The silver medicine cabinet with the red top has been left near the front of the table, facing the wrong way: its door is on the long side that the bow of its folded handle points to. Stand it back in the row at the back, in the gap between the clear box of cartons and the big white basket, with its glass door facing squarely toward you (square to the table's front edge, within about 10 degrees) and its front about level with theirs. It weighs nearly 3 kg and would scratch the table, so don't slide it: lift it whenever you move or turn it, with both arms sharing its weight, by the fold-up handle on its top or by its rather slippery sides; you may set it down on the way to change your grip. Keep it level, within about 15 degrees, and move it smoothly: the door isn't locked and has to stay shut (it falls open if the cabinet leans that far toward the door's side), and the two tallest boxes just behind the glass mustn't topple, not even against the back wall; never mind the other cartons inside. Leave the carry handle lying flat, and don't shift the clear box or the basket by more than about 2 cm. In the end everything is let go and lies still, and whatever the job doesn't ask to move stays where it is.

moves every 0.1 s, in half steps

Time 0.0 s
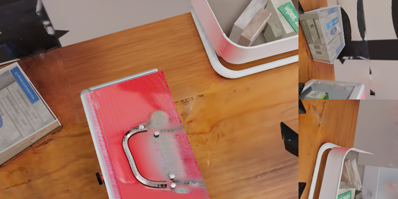C571 R577696314458559569586500551108e605681190 L444697247485526595599501515108e472648111

R484496506513490498500 L502488513505508512460
R468492509524480495500 L505478524509516526460
R464506502524476497500 L504474530512520529460e417520507
R466506502523474499500e546464472 L502476528512520524460e402516509
R470508504521472500500e559464490 L505480526512520522468
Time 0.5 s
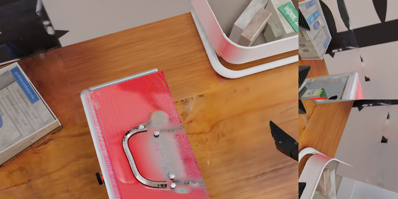C571 R569692317446543572574485565108e609676184 L445692252495516599598520502056e460652112

R472508504521470498500 L503482526513518520478
R471506506521470498500 L503484524511520518489e444522521
R471506506521470500500e537490530 L501482523512520516500e443520523
R472500509521470500500e538492540 L501484523510520515500
R473502507521470500500 L500484523511518514500
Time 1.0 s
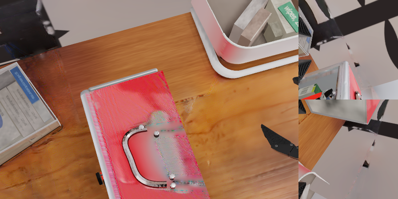C571 R561692318427530562554470578108e619673190 L447688258511506599593534488040e447657118

R472498509521468500500 L500484521511518514500
R474498511519468499500 L501486519511520512500
R474494511521468498500 L501486519511520512500
R472494510521468498500 L500488521509520511500
R474494511520468497500 L500486521509520511500
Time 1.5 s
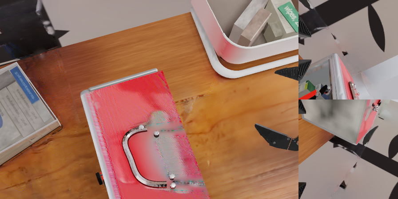C571 R554691319412521542529454584108e621676206 L448684263528499596586545475040e437662125

R474492511520468495500 L500486521509518511500
R474492509518468495500 L501488519510518509500
R475490507518466495500 L503488518508520509500
R475488507519466493500 L503490520508520509500
R474488509519468493500 L503490520508520509500
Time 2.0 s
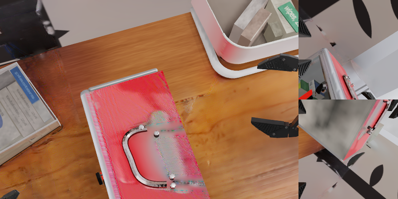C571 R548689319404521517501439580108e620675227 L449681267545495589576554465040e426665135

R474486509517468491500 L503490518507520510500
R475486507517468491500 L503490518507520510500
R476484505518468489500 L503490518508520509500
R474486505516468488500 L503490520508520509500
R474482505516468488500 L503490520507520510500
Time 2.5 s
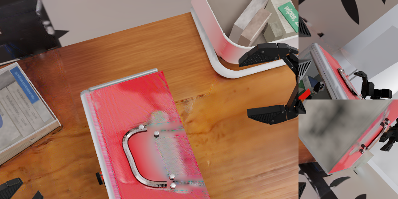C571 R542687319405530492472430566108e615671247 L450679271561494579564562455040e417666147

R474482503517468486500 L503490518505520510500
R475482501515468484500e488452576 L503490518505520510500
R473480500515468484500e489448574 L503490518505520510500
R480486498514468479500 L503490520505520510500
R474484496514468481500 L503490518507520512500
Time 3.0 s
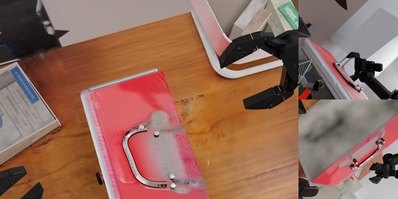C571 R536683317416546470445430545108e609661264 L451676274575497566549570448040e411667161

R473480494514470481500 L505490518507518512500
R479484494513470477500 L503490520505518512500
R481484492514470475500e489416559 L505490518505518512500
R481486492514470473500 L505488520505518512500
R480484490514470473500 L505488518505518512500
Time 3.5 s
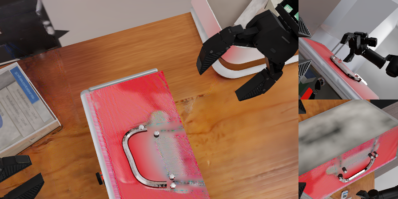C571 R530680315437565457423439520108e605644278 L453675278585504553532576444040e408667174

R479484487514472475500 L505488518505518512500
R479482486514472473500 L507488519504518514500
R479482486514472473500 L506488521504518514500
R476480483516472473500 L506486521504518514500
R477482481515472471500 L508488521502518513500
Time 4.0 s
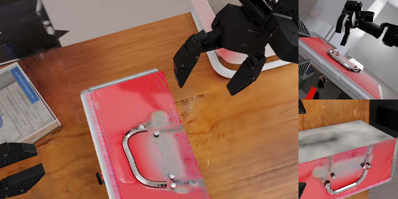C571 R524676311465581453410457494108e596627286 L455673282592514538512580442040e407666188

R475482478515474471500 L509486519504518516500
R476482476517474472500 L509488519504516516500
R472482473519476472500 L510486522504516516500
R469482470521476473500 L512486522501518517500
R465482463522478475500 L512484522503520520500
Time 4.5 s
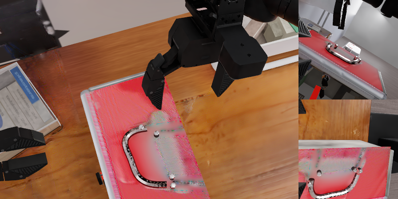C571 R517672304495593463406483470108e586612289 L457671286593528523490581443040e409663202

R464484460524478476500 L512484524502518521500
R458488452528480481500e462418493 L515482525502518521500
R451492448532484484500e464406487 L517482526503520524500e502452565
R479492471522490488500 L511488518502512515500e492456541
R474498467521496498500 L508492515501510517500
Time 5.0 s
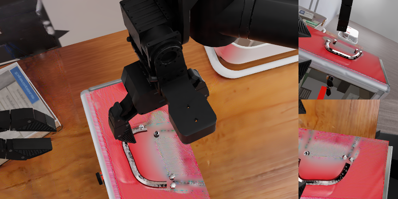C571 R508670294511598484409504458108e578596287 L461668291590543510468579447040e410655216

R463508462529500502500 L510494515498512520500
R468500459524496503500e494446484 L514486515502512515500
R475504465519500508500e505456485 L511490514501510511500e498460529
R478508475520506510500 L507496510499508512500e495456526
R480510469518504509500 L503496509500506515500
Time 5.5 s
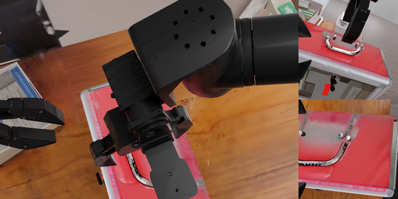C571 R499673286504600504408505462108e579587284 L463666294584554502454574450040e411647224

R485506479512502508500 L502496507502504509500
R488506484508502509500 L505496506500504506500
R489506488508504509500 L505498504e495472511
R490506485508504509500 L505496504499502504500e493466510
R491504487507504506500 L497502503500502508500
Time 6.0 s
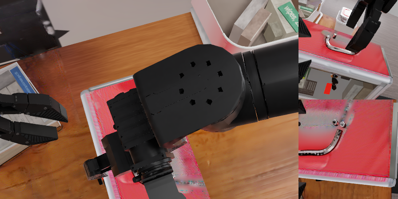C571 R496674282497599512406501465108e581585283 L464665295581558500449571452040e411642227

R493504490505504506500 L501498504
R492504491505502506500 L503498503501502502500
R493504490507502506500 L503498503499504504500e499476510
R494502492505502506500 Le497470510
R499502496e505508504
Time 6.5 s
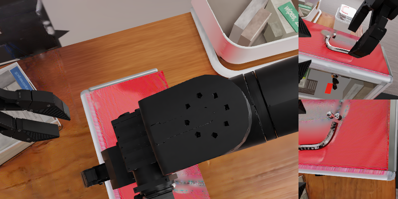C571 R494675280493598516406498467108e582584283 L465665295580560498446570453040e411638229

Re505510504 L496502501
hold
hold
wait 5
Re491472489
Re482448476
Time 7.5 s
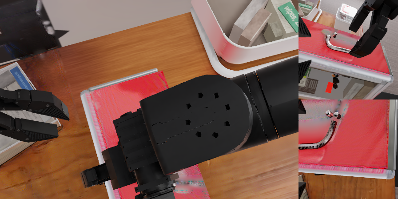C571 R494676279492599515406497467108e581582282 L465665295580560498446570453040e411638229

R501496504e477434466
R501498504e473434463
R501498504e471432456
R503498505e467428451
R502498507e463428443
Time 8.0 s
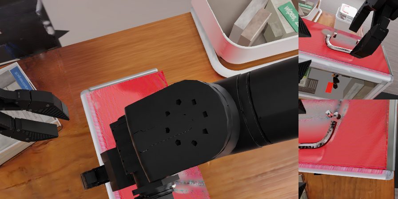C571 R494676279493599515406498466108e576570275 L465665295580560498446570453040e411638229

R502498507e459430440
R502496507e467446451
R502496507
hold
hold
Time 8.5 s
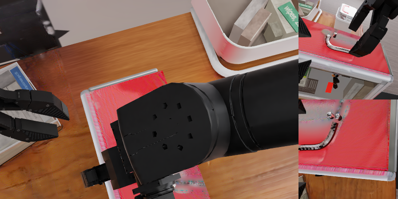C571 R494675280493598516406498467108e572563269 L465665295580560498446570453040e411638229

hold
hold
hold
hold
hold
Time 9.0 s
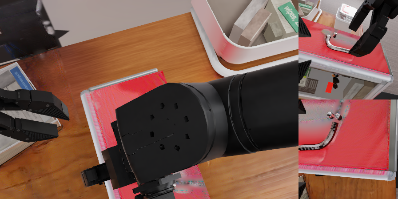C571 R494675280493598516406498467108e571562267 L465665295580560498446570453040e411638229

hold
hold
R500510500500502500460 L509496505500504506500
R499520502500502500460 L516492511500508515500
R502528501500502500460e503526524 L525488514501512519500
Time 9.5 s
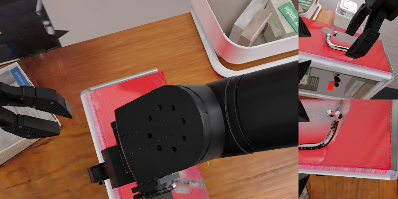C571 R494677281492598517405498468080e570562268 L466664296575565495440566455040e413635232

R504530499500500500460e508532529 L523488513501512519500
R502520492498500501460 L525488514499512516500e530454538
R502508494498500499460 L527488514499514516500e532450539
R499502498498500499460 L526492512501514519500
R499502498500500500474e513522519 L533490510499514516500
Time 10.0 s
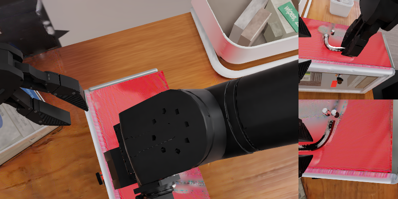C571 R494680281493598516405498468019e571566271 L472661299564576487426556463040e421626241

R501500498500500500486e515524521 L540488507500516515500
R500502494498500501495 L548486506500516513500e549460533
R501490496502500501495 L551492496502516509500
R501478496504500501495 L555498489503516503500
R512460501508500500505e533492495 L560506480504512495500
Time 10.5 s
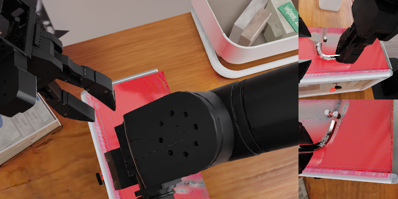C571 R495678280492598518405498469014e574567272 L485659299557580480418552474040e429621247

R521450506510500501500e544488492 L559512476502510492500e498486499
R517466507508500500500 L530510482499506496500e498482499
R524478511508500500500 L522512483501504496500
R530480513508500500500 L530510482502502492500
R533480514508502500500 L529510479500502492500
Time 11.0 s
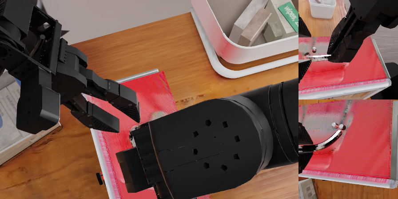C571 R499670281490597524405498468013e582564269 L494661294561576480421557478040e428619246

R530488513507502498500 L521508485500502494500
R526494512507502498500 L517508486500500494500
R524498511505502497500 L517504486500500492500
R520500510 L514504487500500492500
R518500509504500499500 L514504487500500494500
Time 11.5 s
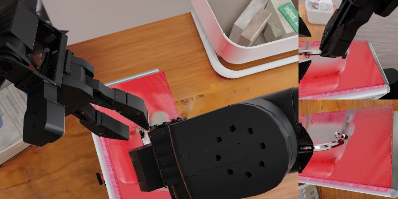C571 R503668283489596527405499468012e586562268 L498663292566573480425562478040e425620244

R518500509 L512504489500500494500
R520500510505502497500 L514504489500500494500
R516500509 L511504491
R513500506 L508502494
R509500505 L505500497
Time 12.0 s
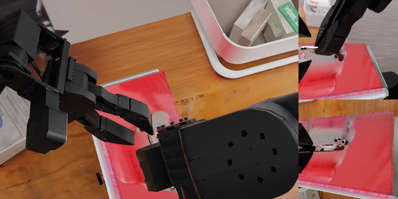C571 R505668284490595529405500468013e588562267 L499663290568571480427564478040e423621243

R507500504
R505500504
R505500504
hold
hold
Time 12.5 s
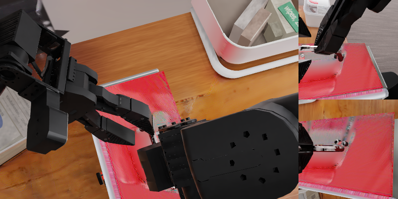C571 R506668284491595529405500468013e588562267 L500663290568571480427564478040e423621243

hold
hold
R501506496504500501514 L511510497502500499500
R503512488508500500507 L521520494
R502510486 L515514492
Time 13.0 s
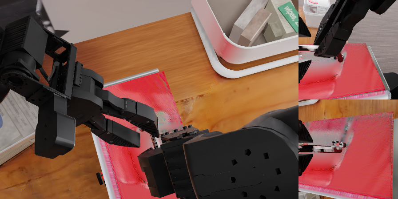C571 R507670283491594532405502469020e588562267 L502665289568570481427565478040e423622242

R501506488504498501500 L512512493501500498500
R498504493505500504500 L514512496
R501508490506500502500 L514514494
R500506492 L511510497502500499500
R498502493 L509506498
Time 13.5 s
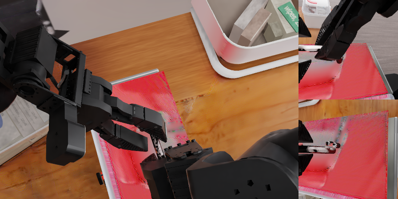C571 R507672281491593536405502469020e586561266 L505668288569570482428566479040e422624242

R497500495502500501500 L507504498
R498502493 L509508497
R497502491504498501500 L509510497
R496502493 L509508497
R497500495 L507504498
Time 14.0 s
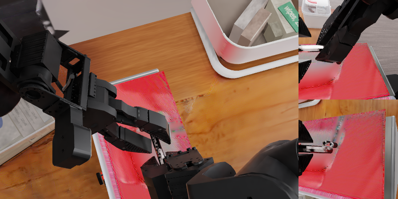C571 R508673280491592538405503469020e585561266 L507670288569570483428566479040e422624242

R496498499 L505500497
R496498499
R496498499
R496498499
hold
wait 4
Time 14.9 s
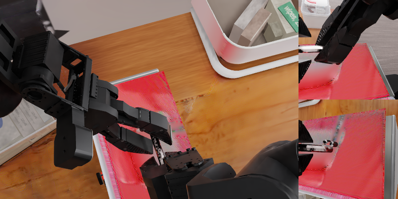C571 R507673280490592538405503469020e585560266 L507670288569570483428566479040e423624242

R500500500500500500480 L500500500500498500460
R500500500500500500480 L500500500500498500460
R500500500500500500487 L496500501500500500470
R500500500500500500488 L499496502501500498488
R500500500500500500488 L499496502501498498488
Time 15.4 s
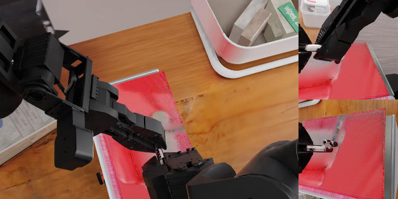C571 R507673280490592538405503469013e585560266 L507671287569570483428566479013e422625242

L499496502501498498488
hold
hold
R501502496 L499498504
R504504493498498499490 L496498507502498501490
R505504491 L495494509
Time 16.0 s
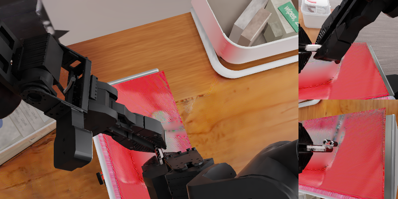C571 R507673280490592538405502469013e585560266 L507671287570570483428566479013e422625242

R505506489 L497492512502496501490
R499502489 L493486510
R492496491 L491480510502496499490
R483494489 L483476508
R477492487 L478476504
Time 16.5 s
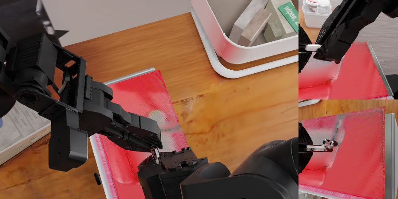C571 R505671280490592538405502469013e583560266 L505670287570570484428566478013e420624241

R472490483500498500490 L475474501
R470490483 L473474498503498497490
R470492483 L473476500
R470492483 L475476501
R477492485 L483476501
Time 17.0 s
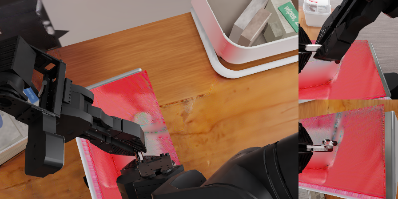C571 R498669278490592539405503469013e578560266 L498667285570570484429567478013e416623238

R483490489 L489474503
R491484489e508508509 L496468505
R497478491e517508507 L500462506
R497474491 L502458507
R496472493 L502456507
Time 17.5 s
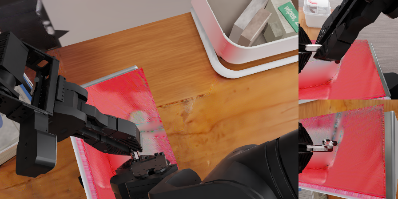C571 R497665278490592539405503469013e579560266 L497663285570570484428566478013e415621237

R496472493 L502456507e498492499
R498474493 L502458507e500494500
R498480493 L504464507
R498486491 L503472505
R498490493 L502476507
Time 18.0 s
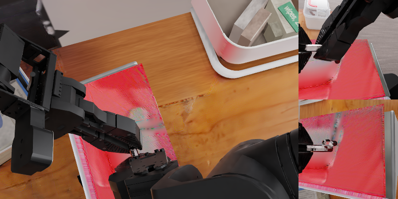C571 R497661277490592538405503469013e581559265 L497659285570570484428566478013e415620236

R497494495 L502478509
R497496495 L502482509
R498496493 L502482507
R498496493 L502482507
R498496493 L502482507
R498496493 L502482507
R498496493 L502482507
R497496495 L502482509
R499496496499496502490 L502482509503496497490
R502496499501492502490 L502484513503492497490
R504496501499488502490 L504484516503488497490
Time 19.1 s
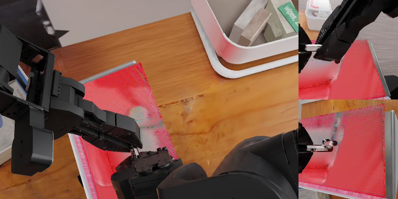C571 R498660278489592539406503466013e583560265 L497658285571570486429567476013e414620235

R507496504500484500490 L505484518502484499490
R508496507500482500490 L506486521502480499490
R512496510499478502490 L507486525502476499490
R514496510498476501490 L507484527502474499490
R517496513498472501490 L506484529502470499490
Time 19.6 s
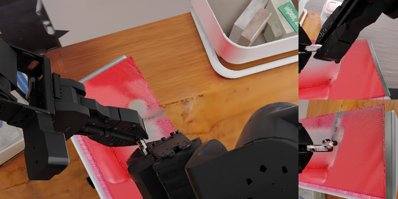C571 R501660282482591537414503449013e591563267 L499658289572569499435567463013e409618230

R518498516498468501490 L506486531502466499490
R520500516498468501490 L507488531502466499490
R520500516498468499490 L507488531504466499490
R520500516498468499490 L506486531504464499490
R520498518498468501490 L506486531504464501490e483500474
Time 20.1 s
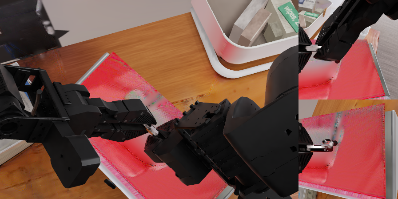C571 R506660288472591530432504426013e600568269 L502658294569570519449566446013e403616223

R522498519498470501490 L505486533504466501490e487502480
R522498519498470499490 L505486533506466500490
R518498518498468499490 L502486530507464498490
R516496517498468499490 L498484529506464500490
R513496519498468499490 L496482528506466500490
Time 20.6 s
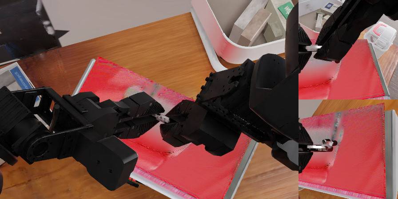C571 R511660294465591521457504410013e604573271 L505659299561569538467566433013e401616220

R511496520500470500490 L493482529506466502490
R507496525500470500490 L490482533508466502490
R506496529500470500490 L489482536508466502490
R502496534500470500490 L486482540508466502490
R499494539500470500490 L484482541508466500490e517504526
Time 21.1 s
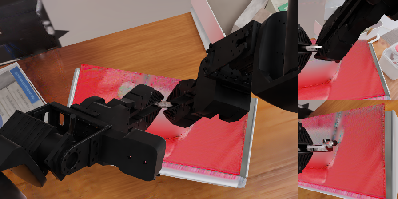C571 R511660301461591510485504401013e604579275 L504658304547570554487566426013e404614224

R495494546500470500490 L478482546508466500490e521508529
R493496552500472500490 L477484550506466500490
R491496560502472501490 L473484555504466501490
R488494567504474499490 L472484560504466501490
R489494572504478499490 L473484565506470500490
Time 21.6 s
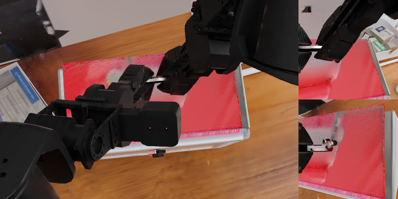C571 R508659313460591498513504401013e599582278 L500658314530570565508566426013e411615232

R489496574502482501490 L472484567506474500490
R489494574502486501490 L470486566504478499490
R488494576504488501490 L470484568504480499490
R488492576504492501490 L470484568506482502490
R490492576504496501490 L470484568506486502490
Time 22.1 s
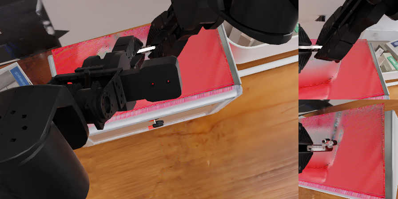C571 R504659328460591492527503404013e590584282 L496658328521570569519566427013e417616238

R492492569 L471484564506490502490
R493492565504502501490 L470482560506494502490
R496494557 L472484552508496502490
R497498551 L474488546508496502490
R502506544 L478496539505496504490
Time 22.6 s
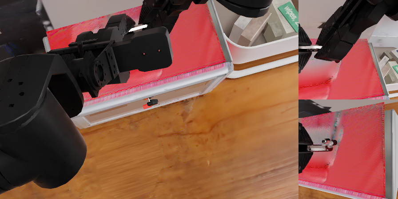C571 R501660338460591492529504404013e581587284 L493659338519569569521566428013e419616240

R505512541 L479502536505496504490
R507518531 L481508528506496502490
R509520526 L483512522506498502490
R510520522 L484510518506498502490
R509516519 L483506516505496504490
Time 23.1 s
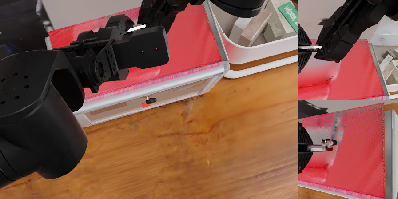C571 R500666341460591491529504404013e578591286 L492665340519570569521566428013e420618240

R508510523 L482500518505496504490
R507506527 L481496523508496502490
R506502537 L480494532508498502490
R506500543 L479492537506498502490
R505502547 L475492543505496504490
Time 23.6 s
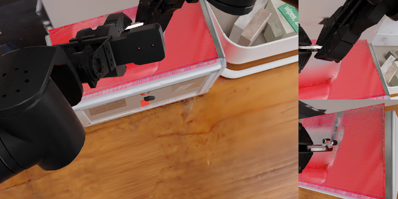C571 R499669345460591491529504404013e575594286 L491668344519570569521566428013e420619241

R505502547502504499490 L473492542505496504490
R508500538 L476492533505496504490
R509502534504504499490 L477492529505496504490
R511502533504504499490 L478494527
R511502533502504499490 L478494527
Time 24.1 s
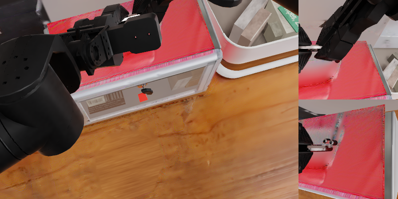C571 R497670349460591491529503404013e569598287 L489669349519570569521566428013e422620242

R512502529503506497490 L479492523
R514504525503506497490 L480496519501496502490
R517508522 L481500515
R517510520 L480502513e500510500
R518508518 L480502511
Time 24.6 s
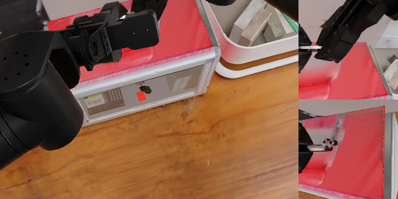C571 R497672351461591491529503404013e566600287 L489670351519570569521566428013e423621243

R518506516 L481500509
R518502516 L481496509
R518502516 L481496507
R518502516 L481496507
R518502516 L481496509
R518502516 L481496509
R518502516 L481496507
R518502516 L481496507
R518502516 L481496507
R518502516 L481496507
R518502516 L481496507
R511502505501502498514 L493496502499500502524
R503504497499500498514 L506496495499502502524
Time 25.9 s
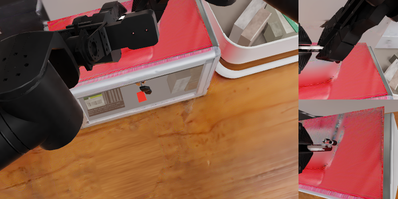C571 R497672351461592492528503404017e566600287 L488670351519570569521566428021e422621242

R503502497499500498512 L502478480501502502520
R499502496500498500505 L498470458499502502508
R504502495 L495462446
R507502492 L500466437
R507502490 L507472435
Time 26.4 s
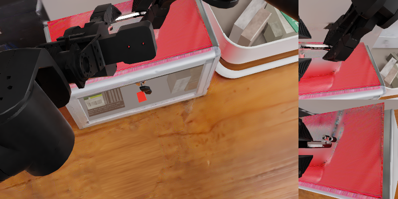C571 R498673350461592491529503404025e568599287 L487661340518570569521566428035e417617238

R509506484 L509478434
R509510476 L512482431
R509510476 L511488441
R512514474 L511490447
R513520470 L511492447
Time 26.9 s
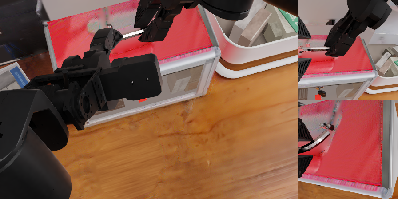C571 R499675344461592491529503404025e574595287 L489656325518569570521567428035e413616235

R512514472 L512494453
R508504479 L509498461
R520476481 L505502470
R531454478 L505502476
R524458488 L502504486
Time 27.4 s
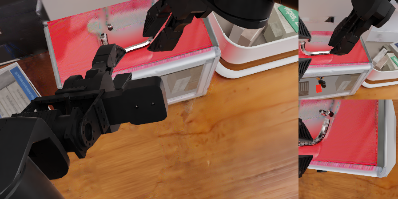C571 R504671338461592491529503404025e582590285 L490654318519569570521567428035e412616233

R520464487 L503506490
R523468484 L500508492
R522466488 L502508492
R517472491 L502508492
R512484493 L502508494e495486494
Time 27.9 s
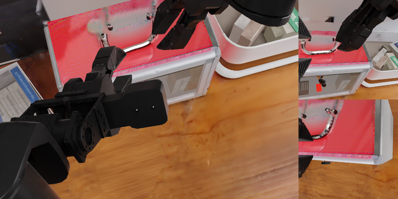C571 R508664335461592491529503404025e587585283 L491654316519569570521566428035e412616233

R510486495 L502508494e495482494
R510488493 L496504501
R510488495 L499506498
R509490497 L499508498
R509490497 L499508498
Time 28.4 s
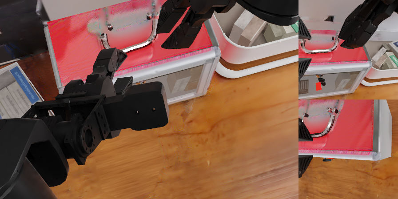C571 R510660334461592491529503404025e589583281 L491654316519569570521567428035e411614233

R510490495 L501506498
R507492496 L501506498e497482495
R505496497 L501506498e497482495
L495500503
hold
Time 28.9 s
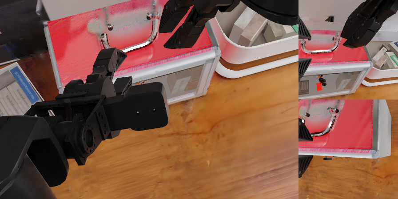C571 R510659333461592491529503404025e590582281 L491654316518569570520567428035e411612232

L501504496
L501502496
hold
hold
hold
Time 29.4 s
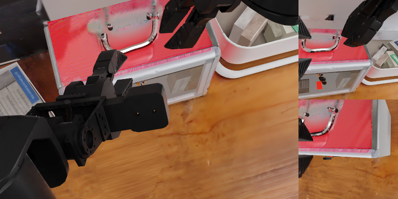C571 R511659333461592491529503404025e591582281 L491654316518570569520566428035e411612232

hold
hold
hold
hold
hold
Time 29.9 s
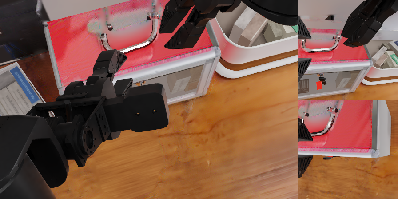C571 R511659333461592491529503404025e591582281 L491654316519570569520566428035e411612232

hold
hold
hold
hold
hold
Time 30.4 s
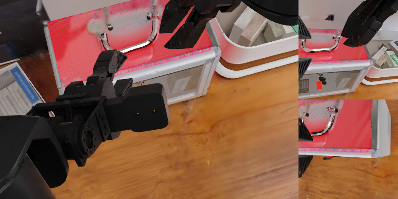C571 R511659333461592491529503404025e591582281 L491654316519570569520566428035e411612232

hold
hold
hold
hold
hold
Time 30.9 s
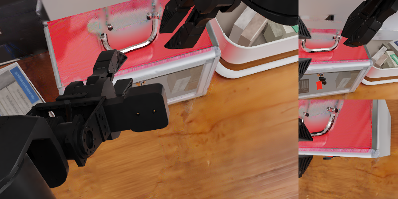C571 R511659333461592491529503404025e591582281 L491654316519570569520566428035e411612232

done
